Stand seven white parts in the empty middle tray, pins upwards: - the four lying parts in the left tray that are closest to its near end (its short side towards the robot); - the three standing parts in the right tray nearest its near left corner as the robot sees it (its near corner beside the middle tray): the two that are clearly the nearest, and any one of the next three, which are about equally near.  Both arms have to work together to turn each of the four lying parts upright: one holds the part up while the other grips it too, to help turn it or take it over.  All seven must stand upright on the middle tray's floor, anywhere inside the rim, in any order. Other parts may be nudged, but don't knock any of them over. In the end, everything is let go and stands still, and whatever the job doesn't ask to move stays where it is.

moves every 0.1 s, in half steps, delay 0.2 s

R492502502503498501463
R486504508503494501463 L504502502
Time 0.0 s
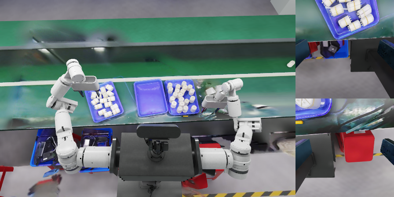C561 R622803396500600498600500499094e651763353 L414758401502600502600498500094e375724370

R451512523511482503473 L504502502
R420520537520470506486e494498501
R397524546524462509500e489500502
R382526553527456509500
R378526554527454509500
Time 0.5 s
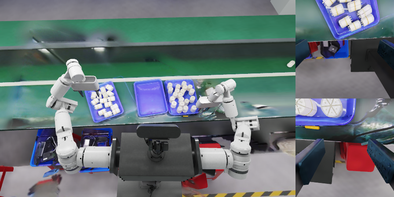C561 R608806402495600508599503516057e647764353 L414757401502600502600498500094e375723370

R374528554528454511500
R381526551528458511500
R385526547527460509500
R418520534518472506500
R448514522511484503500
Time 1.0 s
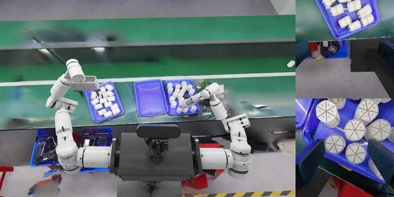C561 R575812416478593528583503556057e637769354 L414757401502600502600498500094e375723370

R478508511505492501500
R495502503e508496502
hold
R504502502
R504504500
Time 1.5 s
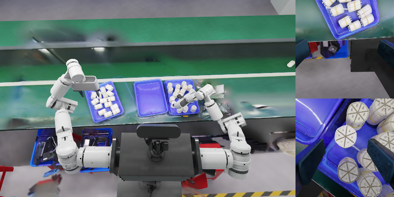C561 R565814420472591531576500565057e633770354 L414757401502600502600498500094e375724370

R503502501
hold
R503502501
R503502501
R504502502
R504502502
R503502501
hold
R503502501
R504502500
R502508503
R498512504
R492530510
R486546516503498501500
R486548516
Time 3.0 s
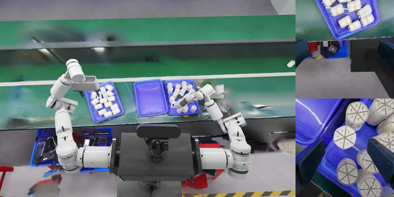C561 R564816421472591532576500565057e633770354 L414757401502600502600498500094e375724370

R489546513
R495528510
R498514504
R501506502500500500460
R501504502500500500460
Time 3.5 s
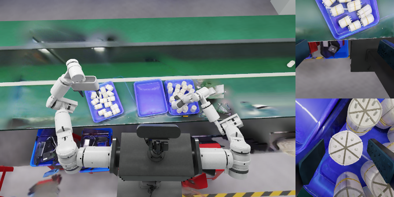C561 R561826424472590532575500566057e630773352 L414757401502600502600498500094e375724370

R501502502500500500460
R503500501499500498464
R503498501499500498465
R503498501502500499465
R498476501502502499490
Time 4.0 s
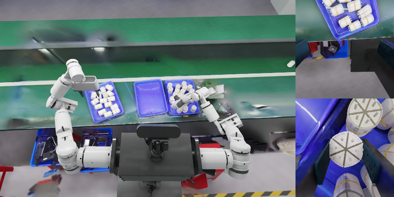C561 R561826424472591532576500566036e629773352 L414757401502600502600498500094e375724370

R494452501
R463452516500514500490
R434462526501526502490
R405482532503532501490
R392502538502538499490
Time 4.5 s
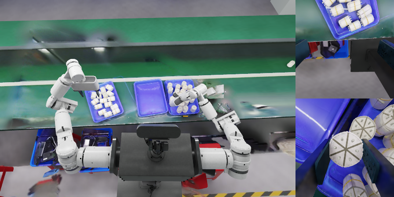C561 R556818426475591534581500559036e622770356 L414757401502600502600498500094e375724370

R409504528500530500490
R437500520500520500490
R471500511502508499490
R490500504
hold
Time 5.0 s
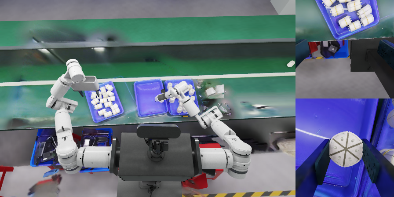C561 R535817432485591539593500536036e598765359 L414757401502600502600498500094e375724370

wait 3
R503508501
R503514501
R502532499498500501490
R500546500
R502536499
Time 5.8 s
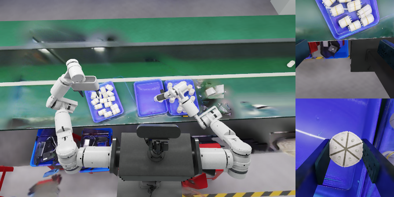C561 R534819433485591540593500536036e597765359 L414757401502600502600498500094e375724370

R500518500
R500508500500500500522
R500504500500500500522
R502490499500500500519
R502480496500500500506
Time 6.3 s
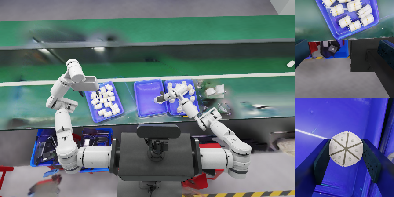C561 R535826433484591539593501536045e597767357 L414757401502600502600498500094e375724370

R521458492503508501500
R541438487503516501500e532496511
R576456486507530500500e548512499
R603478488510542501500
R595496487507538500500
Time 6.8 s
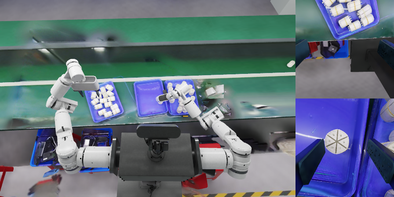C561 R541816431488590543596501527057e601768358 L414757401502600502600498500094e375724370

R574498490507530500500
R539502495504516500500
R513502499
hold
hold
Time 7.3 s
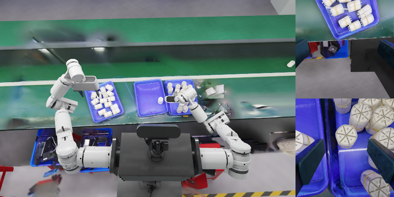C561 R559814429499587549600500501057e610773354 L414758401502600502600498500094e375724370

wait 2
R502506503
R502510508
R502528518
R502546527
R501548525
R500542523
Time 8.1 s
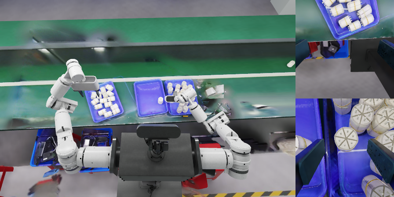C561 R559818432499587550600500501057e610773354 L414758401502600502600498500094e375724370

R499526514
R499510505
R499504503500500500460
R501502502500500500460
R500502500500500500460
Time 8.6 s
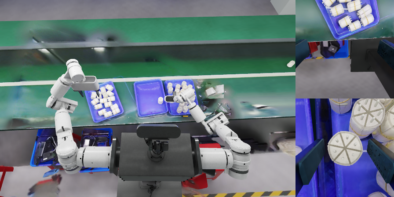C561 R559826436499587549600500501052e610774353 L414758401502600502600498500094e375724370

R500500500500500500463
R500498500500500500464
R500498500500500500464
R497474502500498500490
R493450504
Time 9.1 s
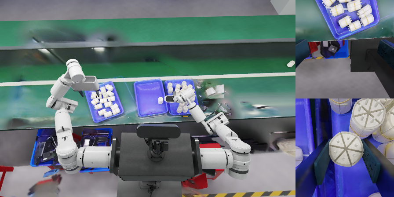C561 R559826436499587549600500501037e609774353 L414758401502600502600498500094e375724370

R460450520500486500490
R433460532500474500490
R407482543501466502490
R390502551501462502490
R410502541501470502490
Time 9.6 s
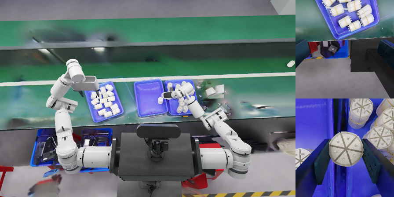C561 R550817441493587549599499515037e604767358 L414758401502600502600498500094e375724370

R433500529501478502490
R465502516500490500490
R489500505
hold
hold
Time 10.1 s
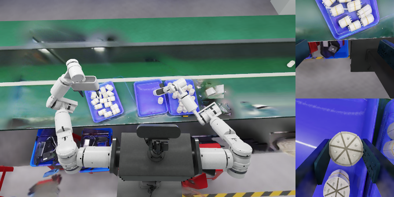C561 R532818448483587546594500535037e594759363 L414758401502600502600498500094e375724370

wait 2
R500506500
R500512500
R502528499
R502542499
R500532500
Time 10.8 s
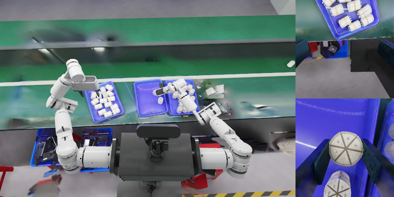C561 R532820449483587546594500535037e593759362 L414758401502600502600498500094e375724370

R497518499
R500506500501498502521
R500502500501498502521
R501492497500500500518
R501480495500500500505
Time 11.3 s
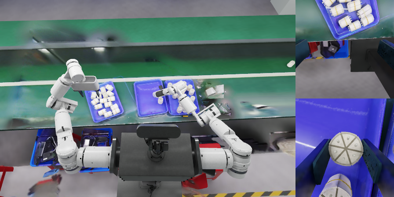C561 R532825449482587547593500535045e593761361 L414758401502600502600498500094e375724370

R513458483498510501500e520494509
R524440471496520500500e522494510
R550454451495542499500
R569478432492564502500
R579496421489574502500
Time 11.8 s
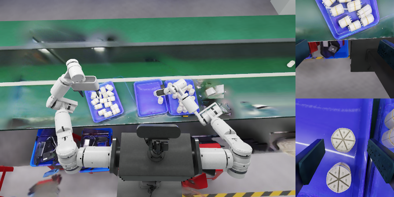C561 R536816443487587547597502523057e596761362 L414758401502600502600498500094e375724370

R582498419488580503500
R585500417487580501500
R583498417488580503500
R574498422489574502500
R566498432489566502500e502506496
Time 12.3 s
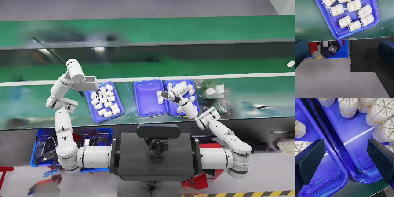C561 R558814422516592535587503451057e594766357 L414758401502600502600498500094e375724370

R542500458494542501500e508502502
R524500478496520500500
R510500489498508501500
hold
hold
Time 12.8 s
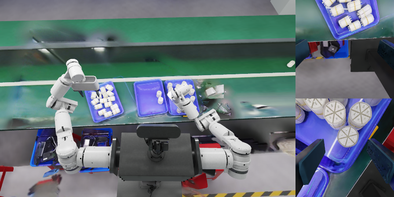C561 R570813410527594520559500420057e594768356 L414758401502600502600498500094e375724370

hold
hold
R501506502 L500508500500504500460
R503512501 L500518500500508500460
R511530503 L499556503501528497471e468522478
R517548508499502498500 L498590504501544495484e459540467
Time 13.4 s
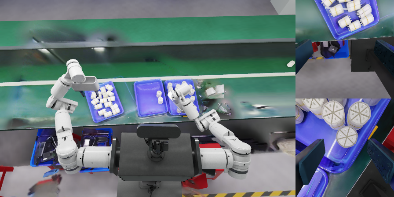C561 R570814410527594520559500419057e595769355 L414759401502600502600498498077e375725369

R518552510 L496618505500554496500
R515546509 L494634506501564497500
R508528505 L493638504501566495500
R503512501 L493642504501564495500
R501504502500500500460 L496634505501560495500
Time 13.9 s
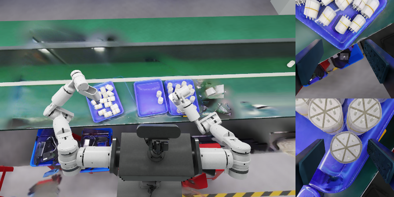C561 R574825412528594519558499419057e597772353 L414786403508600501586494450054e368739361

R501502502500500500460 L495632503500560496500
R500502500500500500460 L497596502501542497500
R500502500500500500464 L497562499501526497500
R500498500500500500464e509496506 L499528498499514498500
R500496500500500500464e510494508 L499508498
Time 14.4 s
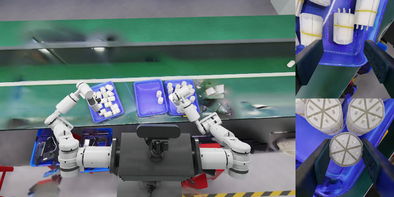C561 R574826412527594519558499419036e597773352 L413816404511599496553491415054e365751353

R500472500500496500490
R496450500
R475450506500476500490
R457460510500456500490
R436480514500436500490 Le494490501
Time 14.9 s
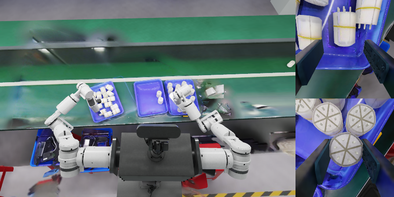C561 R573820412527594520562499422036e599770355 L412820404512599496547491412054e365752353

R425498515500422500490 Le494490501
R418504515501418502490
R416506516501418502490
R420506514500420500490
R421504513500422500490
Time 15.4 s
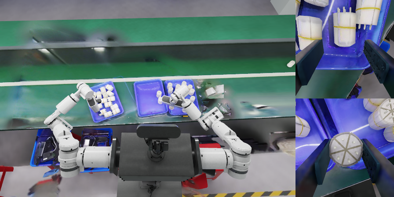C561 R554817416508594533597500478036e601768358 L412820404512599496547491412054e365751353

R436502511501438502490
R454502509501456502490
R477502505500478500490
R491500501
hold
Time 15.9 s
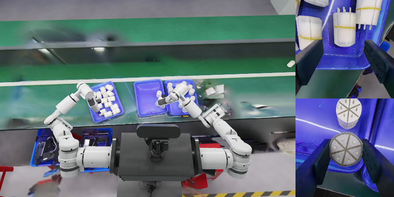C561 R538818419489594532594500533036e602764360 L412820404512599496547491412054e365751353

hold
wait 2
R501506502 L502506499
R500514500 L501512497
R500528500 L503532498
R502542499 L507552496
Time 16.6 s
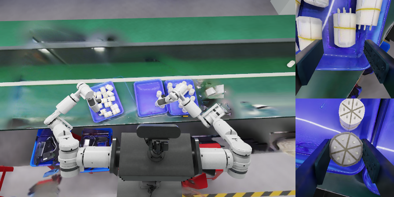C561 R537818419488594532594500535036e602764360 L413820404512599496547491412054e365752353

R502532499 L507556496
R500518500 L507552496
R500508500498498501521 L503532498
R500502500498498501521 L502514499
R502490499500500500519 L500504500502500499460
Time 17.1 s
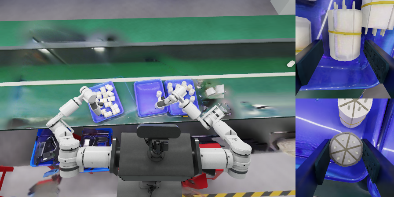C561 R537825419488594532594500535037e603767359 L414832403512599496547491412054e366757351

R501478497500500500505 L500502500502500499460
R492446495496502509500 L502502499500500500460
R485418495493502519500 L500500500501500502464
R464410503486504542500 L500498500500500500464
R447412509479506562500 L500496500500500500464
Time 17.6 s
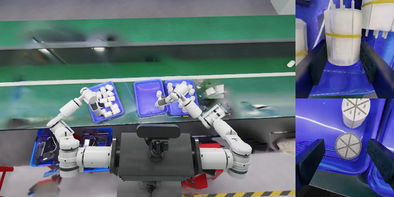C561 R536817418484594529594505535057e603766360 L414833403512599497547491412038e367757350

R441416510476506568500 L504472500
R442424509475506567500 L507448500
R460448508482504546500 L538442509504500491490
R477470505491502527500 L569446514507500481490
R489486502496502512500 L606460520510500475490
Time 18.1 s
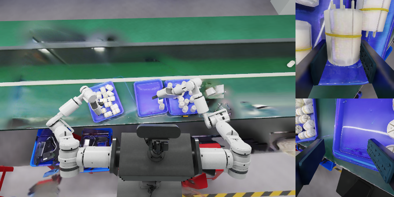C561 R523797420440579515579555526057e607766360 L415828403511599497547492412038e366756351

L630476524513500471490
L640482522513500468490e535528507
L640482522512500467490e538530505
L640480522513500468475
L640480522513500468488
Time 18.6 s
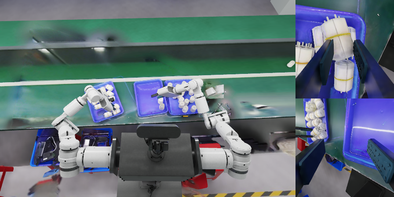C561 R521793420432572513572565522057e607768359 L447817409537592508546489412019e373760354

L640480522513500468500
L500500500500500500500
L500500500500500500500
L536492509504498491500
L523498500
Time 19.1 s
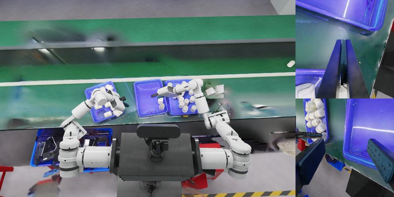C561 R521793420432572513572565522057e607768359 L470815413553583515544488411000e382767354

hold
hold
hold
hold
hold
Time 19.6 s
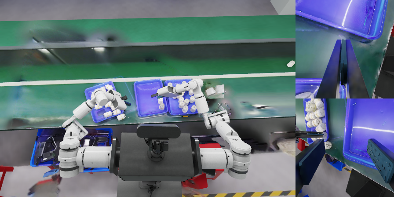C561 R521793420432572513572565522057e607768359 L474814414556581516543487411000e384768354

L494502494499502505500
L487504489498502508500
L454510467490504522500
L424518445482506537500
L404520435479508546500
L391524426477508551500
L410518440481508542500
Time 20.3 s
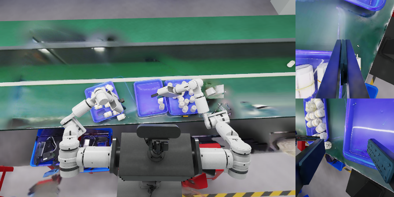C561 R521793420432572513572565522057e607768359 L461817405538593506543488411000e383763357

L436512457486506530500
L465506477492502517500e517510501
L489502493499500505500e517522494
L498502497
hold
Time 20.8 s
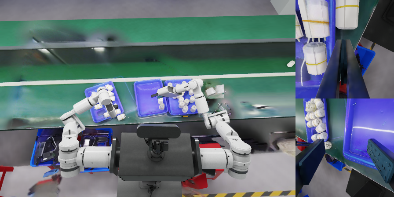C561 R521793420432572513572565522057e607768359 L443821393509599492542488410000e383758361

hold
hold
L501506497
L503512493498502501500
L506532491
L508552490499504498500
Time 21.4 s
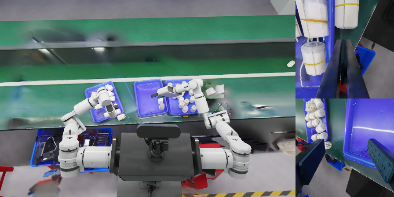C561 R521793420432572513572565522057e607768359 L443822392509599492542488410000e384761360

L506556491e516544472
L505552492e520544471
L506532494
L504512500
L518504506
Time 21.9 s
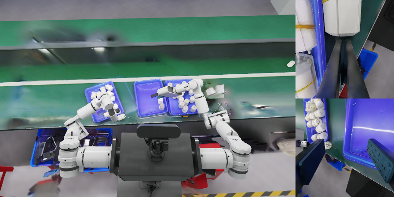C561 R521793420432572513572565522057e607768359 L445833390509599491540488409000e387768356

L530502510
L546498514e553512510
L555498518e566512511
L558500518
L554500516
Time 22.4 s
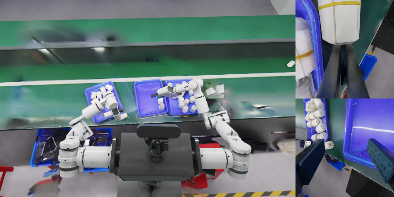C561 R521793420432572513572565522057e607768359 L452835393509599491541487409000e395770357

L538498512
L523498507
L508490505e520506497
L499480503e514506496
L495462503
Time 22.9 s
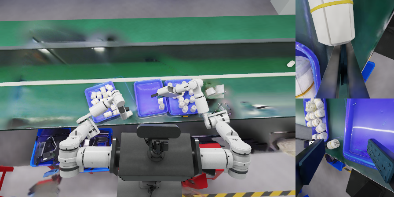C561 R521793420432572513572565522057e607768359 L462834396509599490540487409000e405769360

L493446504503500501500
L511456510510498501540
L529476513515500502540
L532488511515500502540
L529494508513500502537
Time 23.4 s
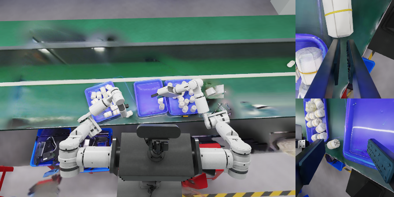C561 R521793420432572513572565522057e607768359 L463825398509600495541492409015e407768362

L515498505508500502524e521512492
L505500501503500501511e514510492
hold
hold
hold
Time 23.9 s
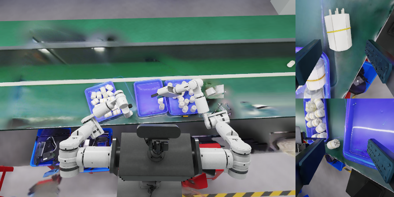C561 R521793420432572513572565522057e607768359 L468824399507600503541500409058e411770361

L500504504500494500500
L500508507500488500500
L502526508500484500500
L506542510500484500500
L506546506500492500500e517524478
L504540502e515522479
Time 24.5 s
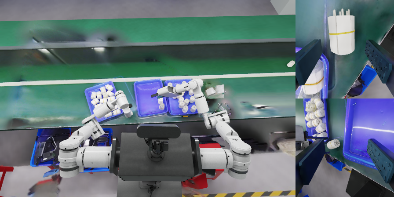C561 R521793420432572513572565522057e607768359 L468827401507600504549500413058e412772360

L503526498
L500510500
L500504500500500500460
L500502500500500500460
L500502500500500500460
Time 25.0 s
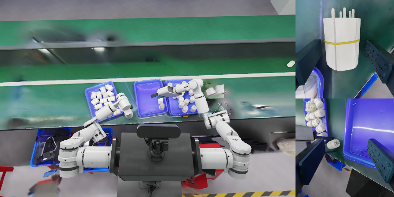C561 R521793420432572513572565522057e607768359 L469834401507600504551500414058e414775356

L500500500500500500464e509506495
L500498500500500500464e510506494
L502498499500500500464
L504472502
L508446505502500496490
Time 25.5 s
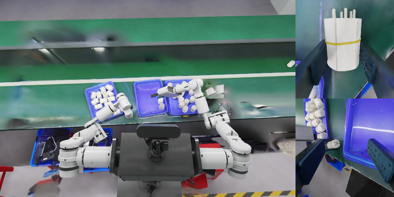C561 R521793420432572513572565522057e607768359 L469835401507600504551500414037e415776355

L538432519508500479490
L563430530511502465490
L593440544517504447490
L615448554521504435490
L618454552520504434490
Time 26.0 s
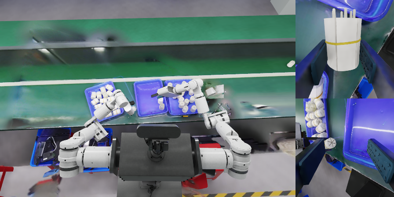C561 R521793420432572513572565522057e607768359 L479820406526596511549496413037e416775356

L616454551521504435490
L592464542517502447490
L567474529511502460490e501512483
L537486515504500479490e493502497
L510494505500500493490
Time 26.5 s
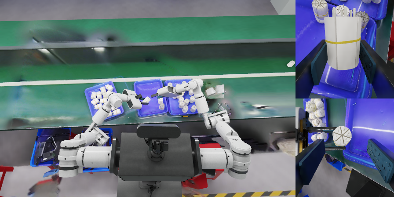C561 R521793420432572513572565522057e607768359 L506809419570567524541489410037e416783347

hold
hold
hold
hold
R497506502
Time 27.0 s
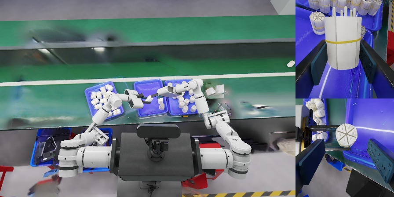C561 R521793420432572513572565522057e607768359 L511807420577559524539486409037e415783347

R493510504
R478526506
R464540510500502500500
R460542508
R464538506
R479522504
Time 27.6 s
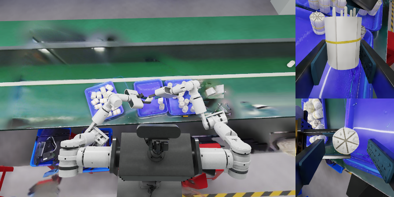C561 R515799422431572513572566521057e604768358 L511807420577559524539486409037e415783347

R490510499
R496504500500500500460
R498502501500500500460
R500500500500500500460
R500500500500500500465
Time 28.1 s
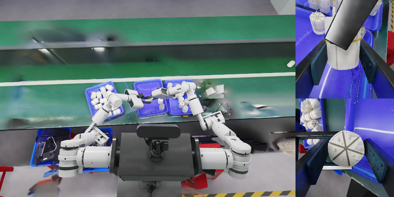C561 R511803423431572513572566521041e600769357 L511807420577559524539486409037e415783347

R500500500500500500465 L500500500500500500518
R500500500500500500465 L499498498500500500518
L492494495500500500516e483496503
L485490495e479496504
R500502500503500498490 L464480491499500503500
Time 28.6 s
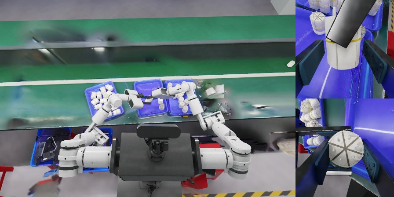C561 R511804423431572513573566521036e600768358 L511807420577559524539486409053e414783347

R498502501504498495490 L449470486
R490506506514490484490 L432488485492504510500
R482510513527482472490 L415508484483506518500
R473514517539474457490 L390518485476508526500
R468518520548468447490 L370528483472512531500
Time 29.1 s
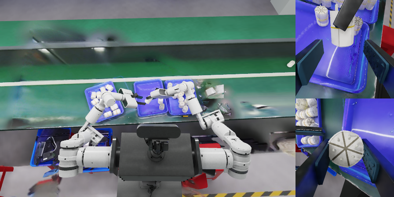C561 R510805424437576516577557530036e598766359 L498803417574564520538484409054e405780349

R468514520545468451490 L363528483471512534500
R474512518539472457490 L366528481470512535500
R482506513527484472490 L362528481469512533500
R490500506513492487490 L362526481469512533500
R497502502504496495490e502488508 L366526481469510533500
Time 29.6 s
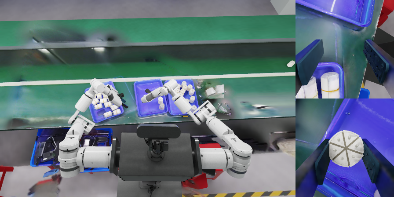C561 R502809428465587535578506563036e586755362 L463811411552585493536470411054e392764361

Re509488511 L372524482470510532500
L408516488481508523500
L438510494487504517500
L469506495494502509500
L492500498
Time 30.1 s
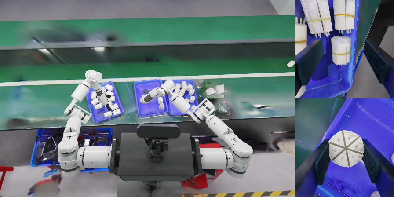C561 R501810429468587537576500565036e584753363 L432817407527591467538459417054e390750369

hold
hold
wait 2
R500506500 L500506500499502498500
R500512500 L501512497
R500536500503500501490 L508530490
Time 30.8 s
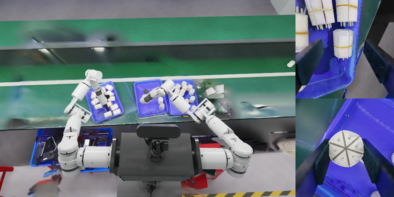C561 R501810429468587537576500565036e584753363 L430818406525591466538458417054e391748370

R500558500 L515548482
R502564499 L513552478
R500560500 L512548481
R502540499 L509530488
R500518500 L503514493
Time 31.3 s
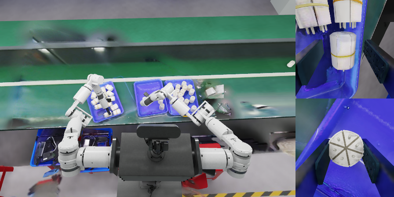C561 R502820429467586538576500565036e585757360 L432826403525590465537458417054e391753368

R500508500500500500522e503492505 L501504497499500498460
R500504500500500500522e504492507 L500502500500500500460
R500488500500500500519 L500502500500500500460
R502478496500500500505 L500500500500500500465
R507454489507492496500 L500498500500500500465
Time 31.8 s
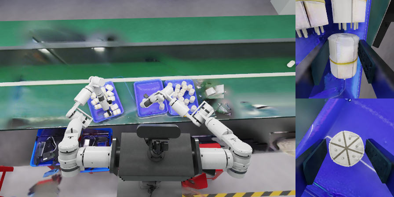C561 R501825429467586538576500565054e586757360 L433830402525590465537457417036e392755366

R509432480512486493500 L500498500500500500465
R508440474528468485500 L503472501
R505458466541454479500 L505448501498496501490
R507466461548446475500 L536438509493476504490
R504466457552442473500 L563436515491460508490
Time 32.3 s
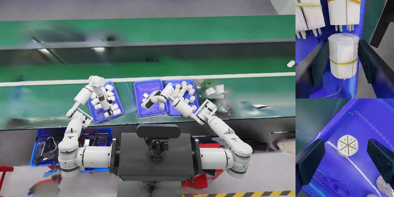C561 R502812424466582546563483576057e592757363 L434827401525590464537457418036e392755367

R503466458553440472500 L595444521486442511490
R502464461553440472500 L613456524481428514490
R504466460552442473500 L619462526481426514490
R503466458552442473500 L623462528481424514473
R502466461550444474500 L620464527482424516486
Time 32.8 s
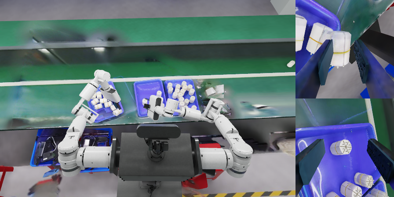C561 R503803412455565560507435576057e607756366 L455813406533589467577455455021e402751371

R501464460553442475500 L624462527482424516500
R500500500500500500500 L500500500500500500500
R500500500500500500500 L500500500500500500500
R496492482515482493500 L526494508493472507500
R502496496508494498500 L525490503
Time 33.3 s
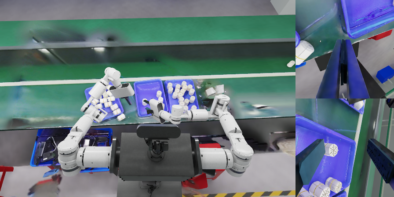C561 R503797407444555562476418551057e616750370 L476806411539589474591459495000e414749374

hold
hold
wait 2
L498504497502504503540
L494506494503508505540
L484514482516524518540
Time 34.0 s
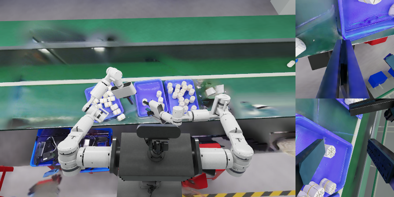C561 R503796404441552561470415544057e617749370 L479805412538589476592462507004e417749374

L478522471527540528529
L472532461535550537516
L466536460539556542500
L464538456540560543500
L464536456540560543500
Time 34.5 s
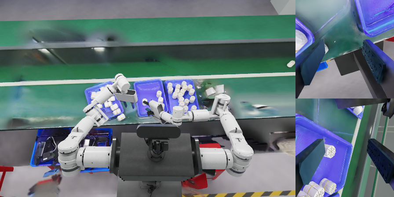C561 R503796404441552561470415544057e617749370 L473811405509599489595488470050e418754371

L465534458540558543500e535592439
L466534460540558543500e570656368
L478530460533546534500
L479526461527536528500e561624327
L485518476516516514500e533568389
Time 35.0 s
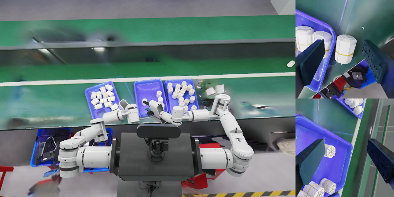C561 R503796404441552561470415544057e617749370 L464820396475592531560540430050e425774356

L493504493507502503500
hold
Le505504490
Le506504491
hold
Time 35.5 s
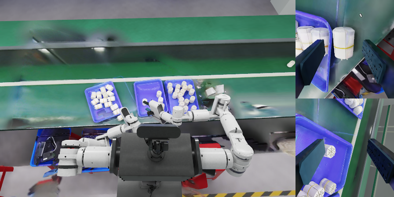C561 R503796404441552561470415544057e617749370 L461822392471586543546552428050e432789336

hold
hold
L501504502
L500508504
L495522510e504510476
L492536517e503514470
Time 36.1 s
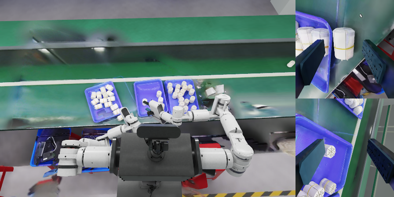C561 R503796404441552561470415544057e617749370 L462822392471586543546552428050e433789335

Re499486505 L490540518
Re500484507 L488540519
L489526513
L494514506
L497506502500498500460e513504483
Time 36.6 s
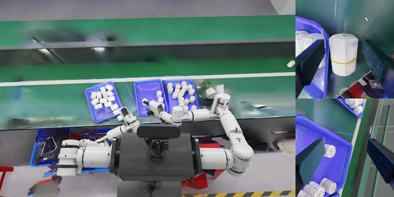C561 R503796404441552561470415544057e617747371 L460831397471586543546552428050e431792330

L498502501500498500460e518504480
L502502499500500500460
L502500499500500500465
L500500500500500500466
L500500500500500500466
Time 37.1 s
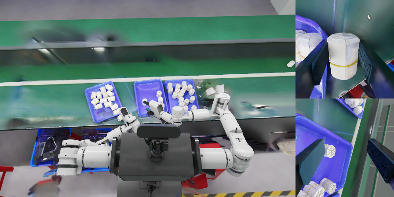C561 R503796404441552561470415544057e617747371 L459833397471586543546552428036e432792328

L502480496
Re499486505 L504460495
Re500484507 L505444492494490494490
L507432489489480490490
L506458491480462479490
L507482496471446471490
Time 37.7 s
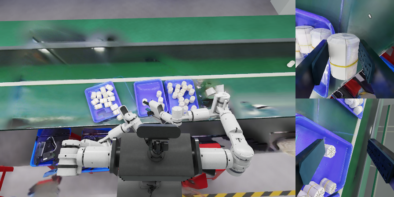C561 R503796404441552561470415544057e616745372 L459824395471587539551548429036e437790332

L509492499467438469490
L512494500465434465490
L528484516465436465490
Re499486505 L551470530466436464490
Re499484505 L574456548466436464490
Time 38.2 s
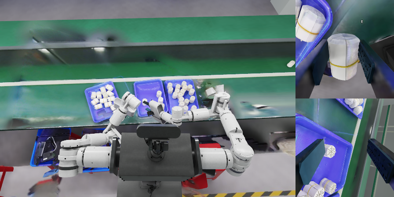C561 R503796404441552561470415544057e616745372 L462819394487599499592511462036e445776346

L592448559465434465490
R501494497500488496500 L597442563466436464490
R502488496502476492500 L592442563467436466490
R504484495504468488500 L571454551474448473490e470426547
R507480496506462487500 L555464539482462478490e464450534
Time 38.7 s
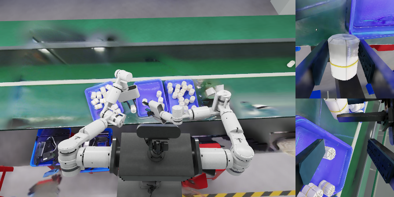C561 R502795403439553558467416542057e617741373 L481810406525593473596480519036e444754365

R506484499502474492500 L527482521488480488490
R504492502501492497500 L511490510498494497490
L505496504
Le490500504
Le489498505
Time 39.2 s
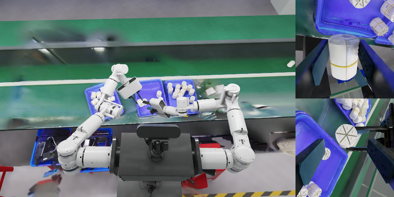C561 R503792403432557545452418530057e624725376 L493802414548583471582471550036e439742373

hold
hold
hold
R497502502
R491506505
R477520516
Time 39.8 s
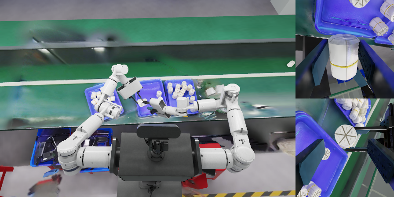C561 R503792403432557545451418530057e623726376 L494802414548583471582471550036e438743373

R465530524501500502500 Le483498506
R461530521 Le479498508
R463528520
R477518512
R492508502
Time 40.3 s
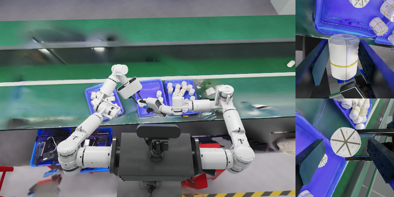C561 R496798408431556546452417529057e617730376 L494802414548583471582471550036e435743374

R498504501500498500460 Le485494507
R498502501500500500460 Le481494507
R498500501500500500460
R500500500500500500463
R501500502500500500463 L497500499498500501520
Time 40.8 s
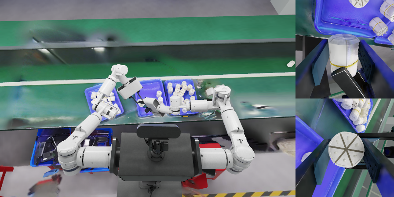C561 R494800409431556545452417529038e615731376 L494802414548583471582470550036e433743374

R500500500500500500463 L498500501500500500520
L495490503500500500517
L489484505
R501500502498502501490 L478470511500502500500e476472515
R502500503498504501490 L470456516503504501500e469460519
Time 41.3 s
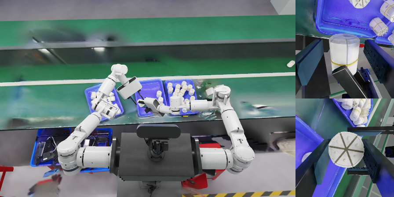C561 R494800409431556545452417529037e615731376 L493801414548583471582471550055e432741375

R512504512484518505490 L462476511515520505500
R520508521472532508490 L460502503522536510500
R530514531459546513490 L450522498533552515500
R539516537449558517490 L441530496541564517500
R543518539447562516490 L436538492542568519500
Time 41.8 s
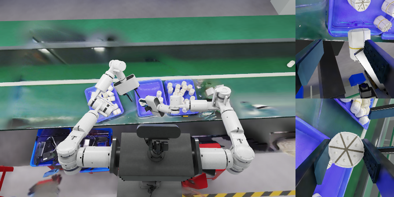C561 R497801412436560548463421549037e614733375 L484796416538588473591470528055e427737377

R540518539445560517490 L436538492543568521500e443550488
R540518539445560517490 L436538492543568521500e432548485
R540518539445562517490 L435538493543570521500
R539516537447560516490e484520493 L436538495542568519500
R539516537445560517490e480518494 L438536494542568519500
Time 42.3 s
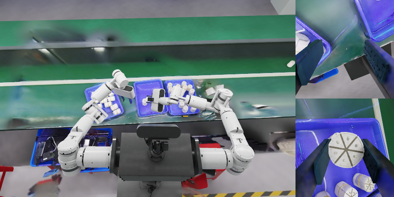C561 R507805422452574546510452587037e614738374 L469804415512599494592486464055e417748374

R530512531456552515490 L444528497538558516500
R526510524463542513490 L450528495533550515500e440556452
R513506513479524508490 L469518495520530509500e475552459
R505502504492508502490 L485510498508510505500
R500500500 L496504500504504502500
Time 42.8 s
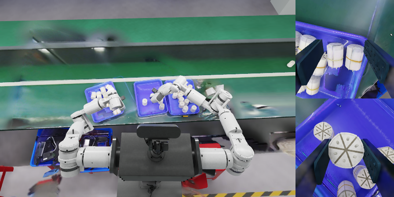C561 R517809432461586532559497580037e609741373 L454813414501596528554523419055e397761365

Le503510493
Le506510494
hold
hold
hold
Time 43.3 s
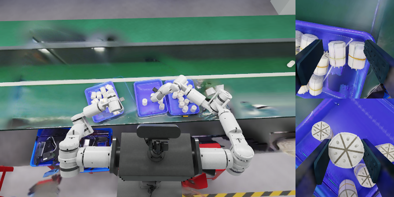C561 R517809432461587531561500579037e608741373 L452814414501595531551526418055e397765362

R500508500 L499504503
R500514500 L499510505500502500500
R500536500 L502530511e511528479
R500558500 L502548515e518540472
R501566497 L504552514
R499564498 L502548515
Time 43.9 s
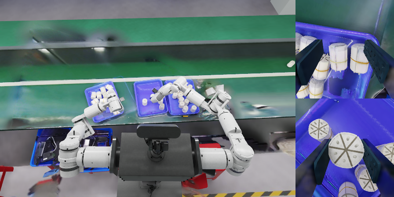C561 R517815432461587530561500579037e608743372 L452818416501595531550526417055e398768360

R500542500 L498530508
R499520498 L496512500e512522481
R500506500500500500520 L482502494e504524476
R500502500500500500520 L472502489
R502490499500500500518 L459502487
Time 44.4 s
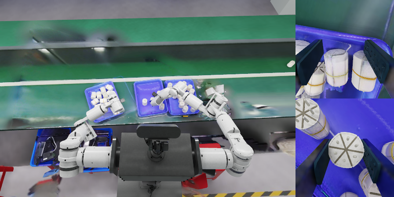C561 R517826432461587530561500579038e606748370 L452826418501595531550526417055e399773356

R503478498 L453502484
R509450495 L465502489
R514426492 L479502492
R511444495 L496500498
R506470499e508496502 L505500501e511508495
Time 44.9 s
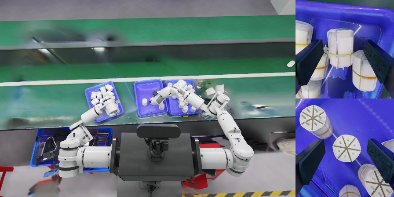C561 R518818431461587530561500579057e608746371 L443826415501595531550526418055e393775351

R502490499e502506499 L507500503e514508496
L505500501
hold
hold
hold
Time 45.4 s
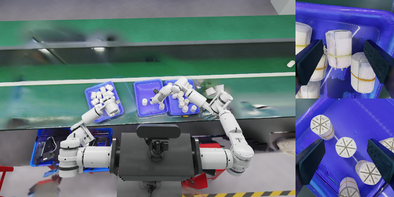C561 R519812430460587530561500579057e610744372 L444826415502595531550526417055e395776351

hold
L501506506494500501500
L501512513488498503500
L503522520485494502500
L501534521485494502500
L503522512491498501500
L503510505
L501504502500500500460
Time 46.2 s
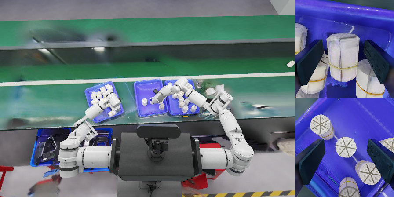C561 R519812430460587530561500579057e610744372 L443831418498598520552518417055e400773356

L500502500500500500460
L500502500500500500460
L500500500500500500466
L500498500500500500466
L500498500500500500466
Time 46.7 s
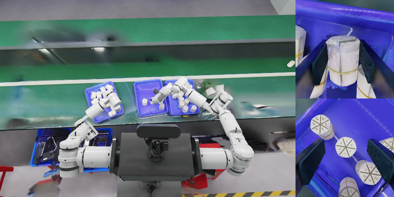C561 R519812430460587530561500579057e610744372 L443833419498598519552517416035e401772357

R500498500 L502472499500498500490
R499498498502498499500 L504448500497496499490
R493490488513482494500 L525442499489480493490
R487482480523468491500 L542440496479464489490
R481474469534452486500 L566450493471448483490
R476466461543440483500 L582464492463436478490
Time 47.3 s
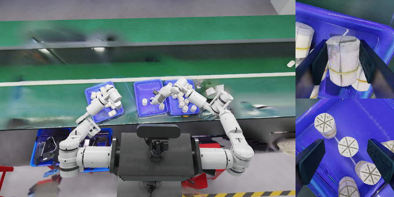C561 R518811429460586531556496582057e611744372 L445824419499599516558513420035e404769360

R474462457545434482500 L588468491460432477490
R474462457547434481500 L588466491460430477490
R472462458548434482500e521484504 L588466491460432477490e535446526
R471464457548434482500e518484503 L588466491459432476490e518456522
R473464456545434482500 L585466493459430476490
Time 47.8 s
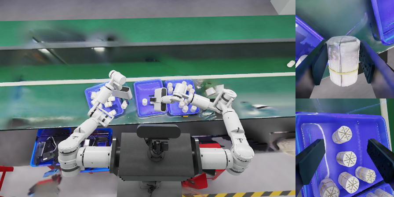C561 R511802417452578540496452588057e617738374 L467814416520597484594477476036e424756370

R473462456545434482500 L587468493462432476490
R476466461542442484500 L577472492466440479490
R478470464536448485500 L569476493470446481490e496528486
R486480478523468491500 L544486494479466489490e486520492
R494488490511486495500 L520494497490484495490
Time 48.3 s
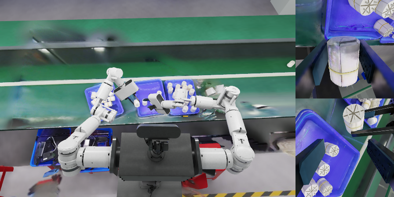C561 R504793407441570539448429547057e621731375 L487806414550583475583462540036e429752371

R497496495504494500500 L507496500496494498490
Re502510499
hold
hold
hold
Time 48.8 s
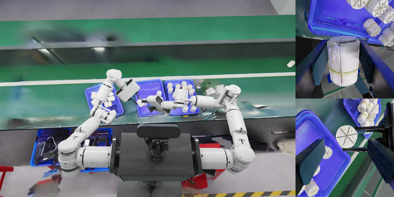C561 R502790404437568537438427530057e621728376 L494804414559578476573462557036e427755369

hold
R495502503
R493506507501500497500
R476522515
R464536522
R463540520 Le479498504
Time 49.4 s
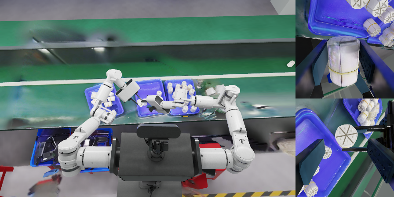C561 R501792405438569538438428530057e619729376 L494804414559578476573462557035e427755370

R465538516 Le475498506
R477524509
R490510504
R496502500500500500460
R498500501500500500460
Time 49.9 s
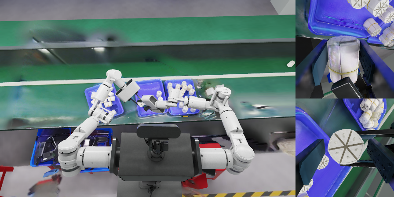C561 R494800409438569538438428530057e612735375 L494804413559577476573462557036e424755370

R500500500500500500460 Le485498502
R500500500500500500463 Le485498502
R500500500500500500464 L500500500500500500520
R500500500500500500464 L500500500500500500520
L492492502500500500517
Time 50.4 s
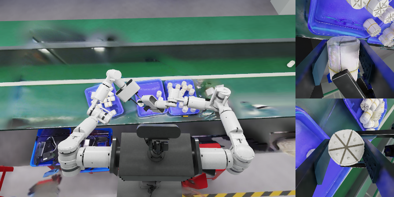C561 R494800410438569538437428530037e611735375 L494804414559577476573462557036e423754371

L487484506
R500500500498502501490 L475472508
R503500501497504502490 L462460511502504499500e464472515
R514506503484520505490 L448482506512522497500e458470516
R525510506475534508490 L438508498520538495500
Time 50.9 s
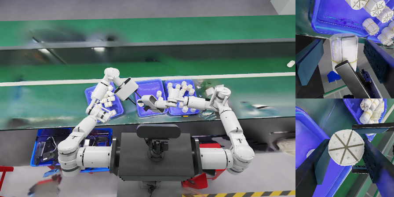C561 R493800410438569538438428531037e611735375 L490799415559577476573462556055e420752372

R536514509463548513490 L419530491525556494500
R545516512454560514490 L407540489532568495500
R548518513451564516490 L399542489535570492500
R547516511452564518490e509534488 L400544486534572491500
R549518512451564516490 L397546485534572494500
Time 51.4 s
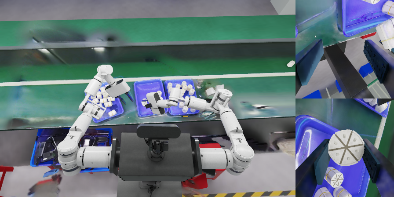C561 R502803412447575539468440573037e613740374 L470804413550581468586449504055e410746374

R548518510449564517490 L398544487535572492500
R548518510451564516490 L406542487534566494500
R547518509453562515490 L411540489530562496500
R535512507463548513490 L441528492518542496500
R527510507471536511490 L466516495511520498500
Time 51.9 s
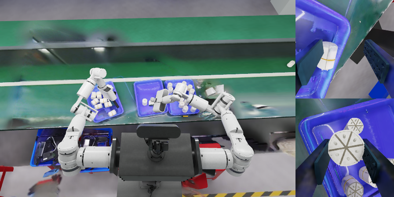C561 R514807415455584532524476594037e615746371 L447814410536587467564451441055e400748372

R515506502484520505490 L485508498504510500500
R505502501494506501490 L495504499
hold
Re498508497
Re498510497
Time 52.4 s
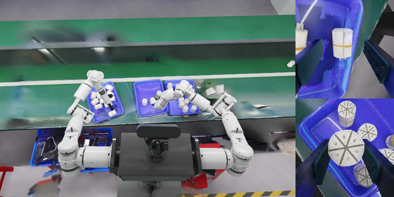C561 R520809416458587525551500586037e617748370 L437819409530590468548457424055e394750370

hold
hold
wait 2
R500506500 L503504498499502503500
R500514500 L508510498
R500538500 L515530493498504504500
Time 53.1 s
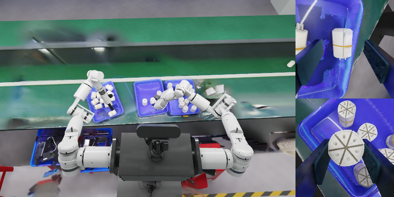C561 R520809416457587525551500586037e617750370 L437819409530590468548457424055e394751370

R500560500 L518548487499504505500
R501566497 L517550482
R501564497 L515548482
R500542500 L509528488
R500520500 L504512495
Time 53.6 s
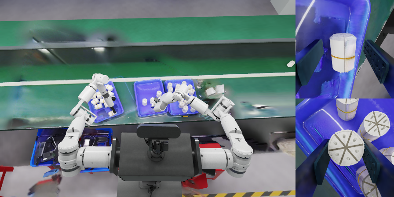C561 R520821416457587525551500586037e616755367 L441828406526591467548458422055e398754369

R500508500500500500521 L502504499498500501460
R500504500502500499521 L502502499500500500460
R502490499502500499518 L500500500500500500460
R503478498 L498500501500500500465
R502452492506494499500 L500498500500500500465
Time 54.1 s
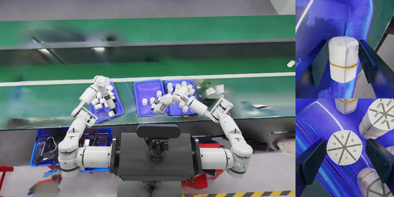C561 R520826417458587525551500586052e616757366 L442831405526591467547458423036e399756368

R502430487514488496500 L500496500500500500465
R491438485533472489500 L503472501500498500490
R479450480549458484500e508488505 L507448500498496501490
R469458477557450482500e504494502 L534436505493478504490
R467458476561448481500 L558434511488460507490
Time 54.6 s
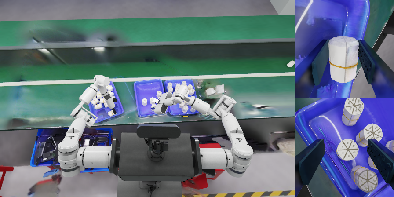C561 R519812413458584535536481591057e619751369 L442827405525591467549458423036e399755369

R465458474561446481500 L588444517483442510490
R464458473561446481500 L609456520480428513490
R464458475561446481500 L616460521480424513490
R463458474563446480500 L617458522478424514490
R469464477555454483500 L616458521478426514490
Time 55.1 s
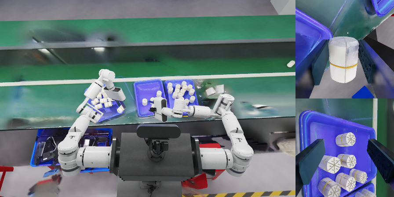C561 R510801406448566555485430570057e620748370 L463813408533589469583456465036e409750373

R473468479547460485500 L616458521480426513490
R483480487528474492500 L590470517485442509490
R491490494512488497500 L571476513488456507490
R496496498504496500500 L537486508493476504490e511480507
L515494502498494501490e495482508
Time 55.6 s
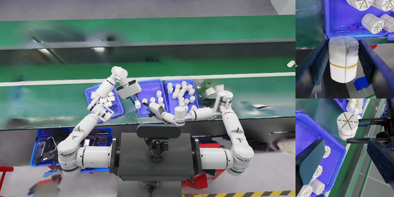C561 R503794401436550558458414528057e620742372 L490803414541588477589467531036e425746374

Re496488505
Re496488505
hold
hold
hold
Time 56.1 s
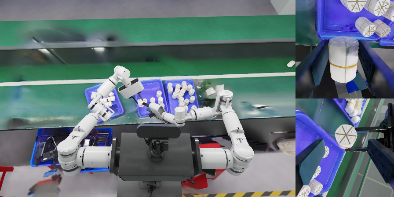C561 R503793401435549558458413526057e620741373 L494802415541588478587469538036e426744375

R498504504
R493506507
R476516519502500499500
R462526530
R464528529
R466526528 Le489492505
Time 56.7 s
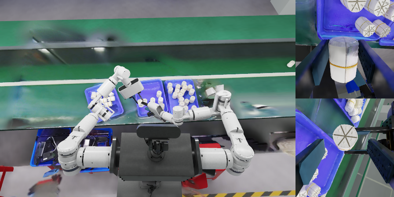C561 R499796404435549558457413526057e617742373 L494802415541588478587469538036e426744375

R477516516 Le487490506
R490506506
R497502502500500500460
R498502501500500500460
R500500500500500500460
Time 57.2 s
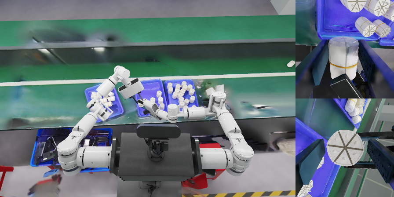C561 R494800409435549558457413525052e612744372 L494802415541588478587469538036e425742376

R500500500500500500463
R500500500500500500463 L500498500500500500519
R500500500500500500463 L500498500500500500519
L495490503500500500517
L490484504
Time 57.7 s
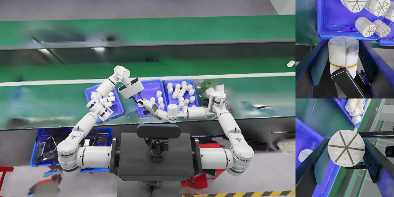C561 R494800409435549558457413525038e612744372 L494802415541588478587469538044e424742376

R500502500497502499490 L480466505
R503502501496504500490 L469450510e472468512
R507504503483516506490 L445460494e444494504
R509508504469528510490 L428476474
R514514503453540515490 L408488460498500501540
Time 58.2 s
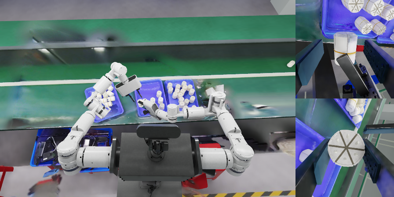C561 R494800410437551559459414530038e611744372 L488794416541588479587468538054e420739377

R518516506443548518490 L400490456500500500540
R519518505439552519490 L426496468500500500529
R519518505437552520490 L454500479498500501516
R519518505437552520490 L480498491
R519518505436554518490 L493500500
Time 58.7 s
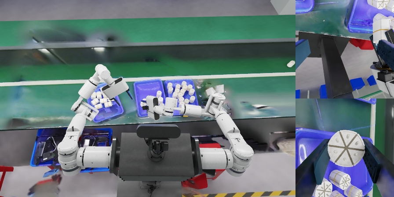C561 R498804411451570553494437577038e606747370 L467790407541589478587469538093e401746374

R517516501439550519490
R515514502443548518490
R513512502459536513490
R508508502470524509490
R504504500484512505490
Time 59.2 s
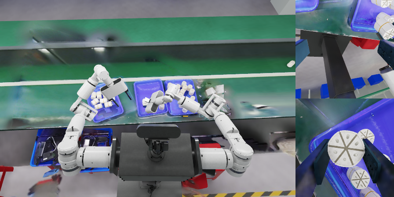C561 R503809413458585530542489590038e602750369 L466790406541589478587470538094e399746373

R503500501496504500490
hold
hold
hold
hold
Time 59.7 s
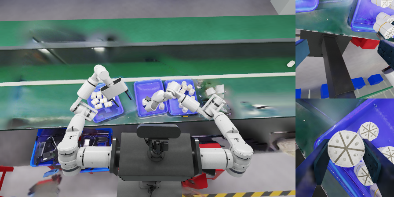C561 R504809413457587525549499587038e601750369 L466790406541589478587470538094e399746373

R500508500
R500514500499500503490
R500538500
R500560500
R501566497
R500564500
R500542500
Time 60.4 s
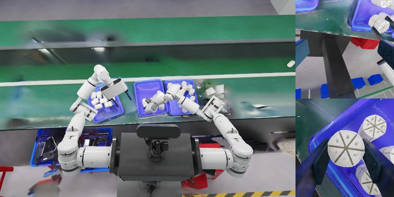C561 R504818413456587524549500587038e602754367 L466790406541589478587470538094e399746373

R499518498
R500506500500500500520
R500504500500500500520
R502492499500500500517
R505478497
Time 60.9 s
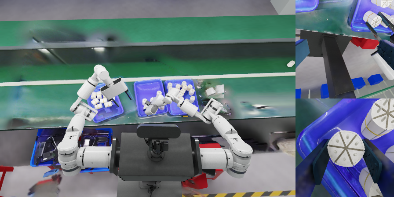C561 R504826413456587524549500587046e602757365 L466790406541589478587470538094e399746373

R522446501
R536416506
R557412521500500500537
R571414532500500500537
R559438527500500500527
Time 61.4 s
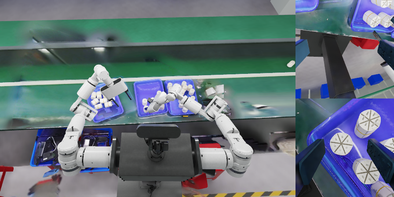C561 R508815413456587524549500587057e606754367 L466790406541589478587470538094e399746373

R547454523500500500514e532486506
R526478512e516498500
R508494505
hold
hold
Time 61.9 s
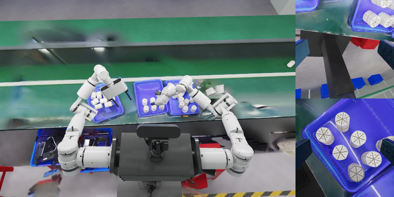C561 R521800419456587524549500587094e616747371 L466790406541589478587470538094e399746373

hold
hold
hold
hold
hold
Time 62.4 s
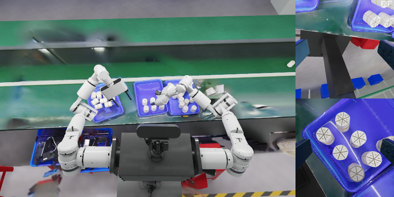C561 R521800419456587524549500587094e616747371 L466790406541589478587470538094e399746373

hold
hold
hold
hold
hold
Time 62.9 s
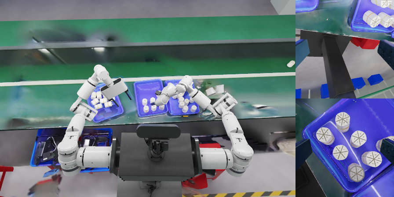C561 R521800419456587524549500587094e616747371 L466790406541589478587470538094e399746373

hold
hold
hold
hold
hold
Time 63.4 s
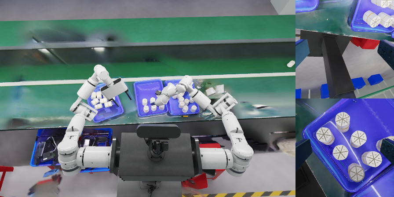C561 R521800419456587524549500587094e616747371 L466790406541589478587470538094e399746373

done
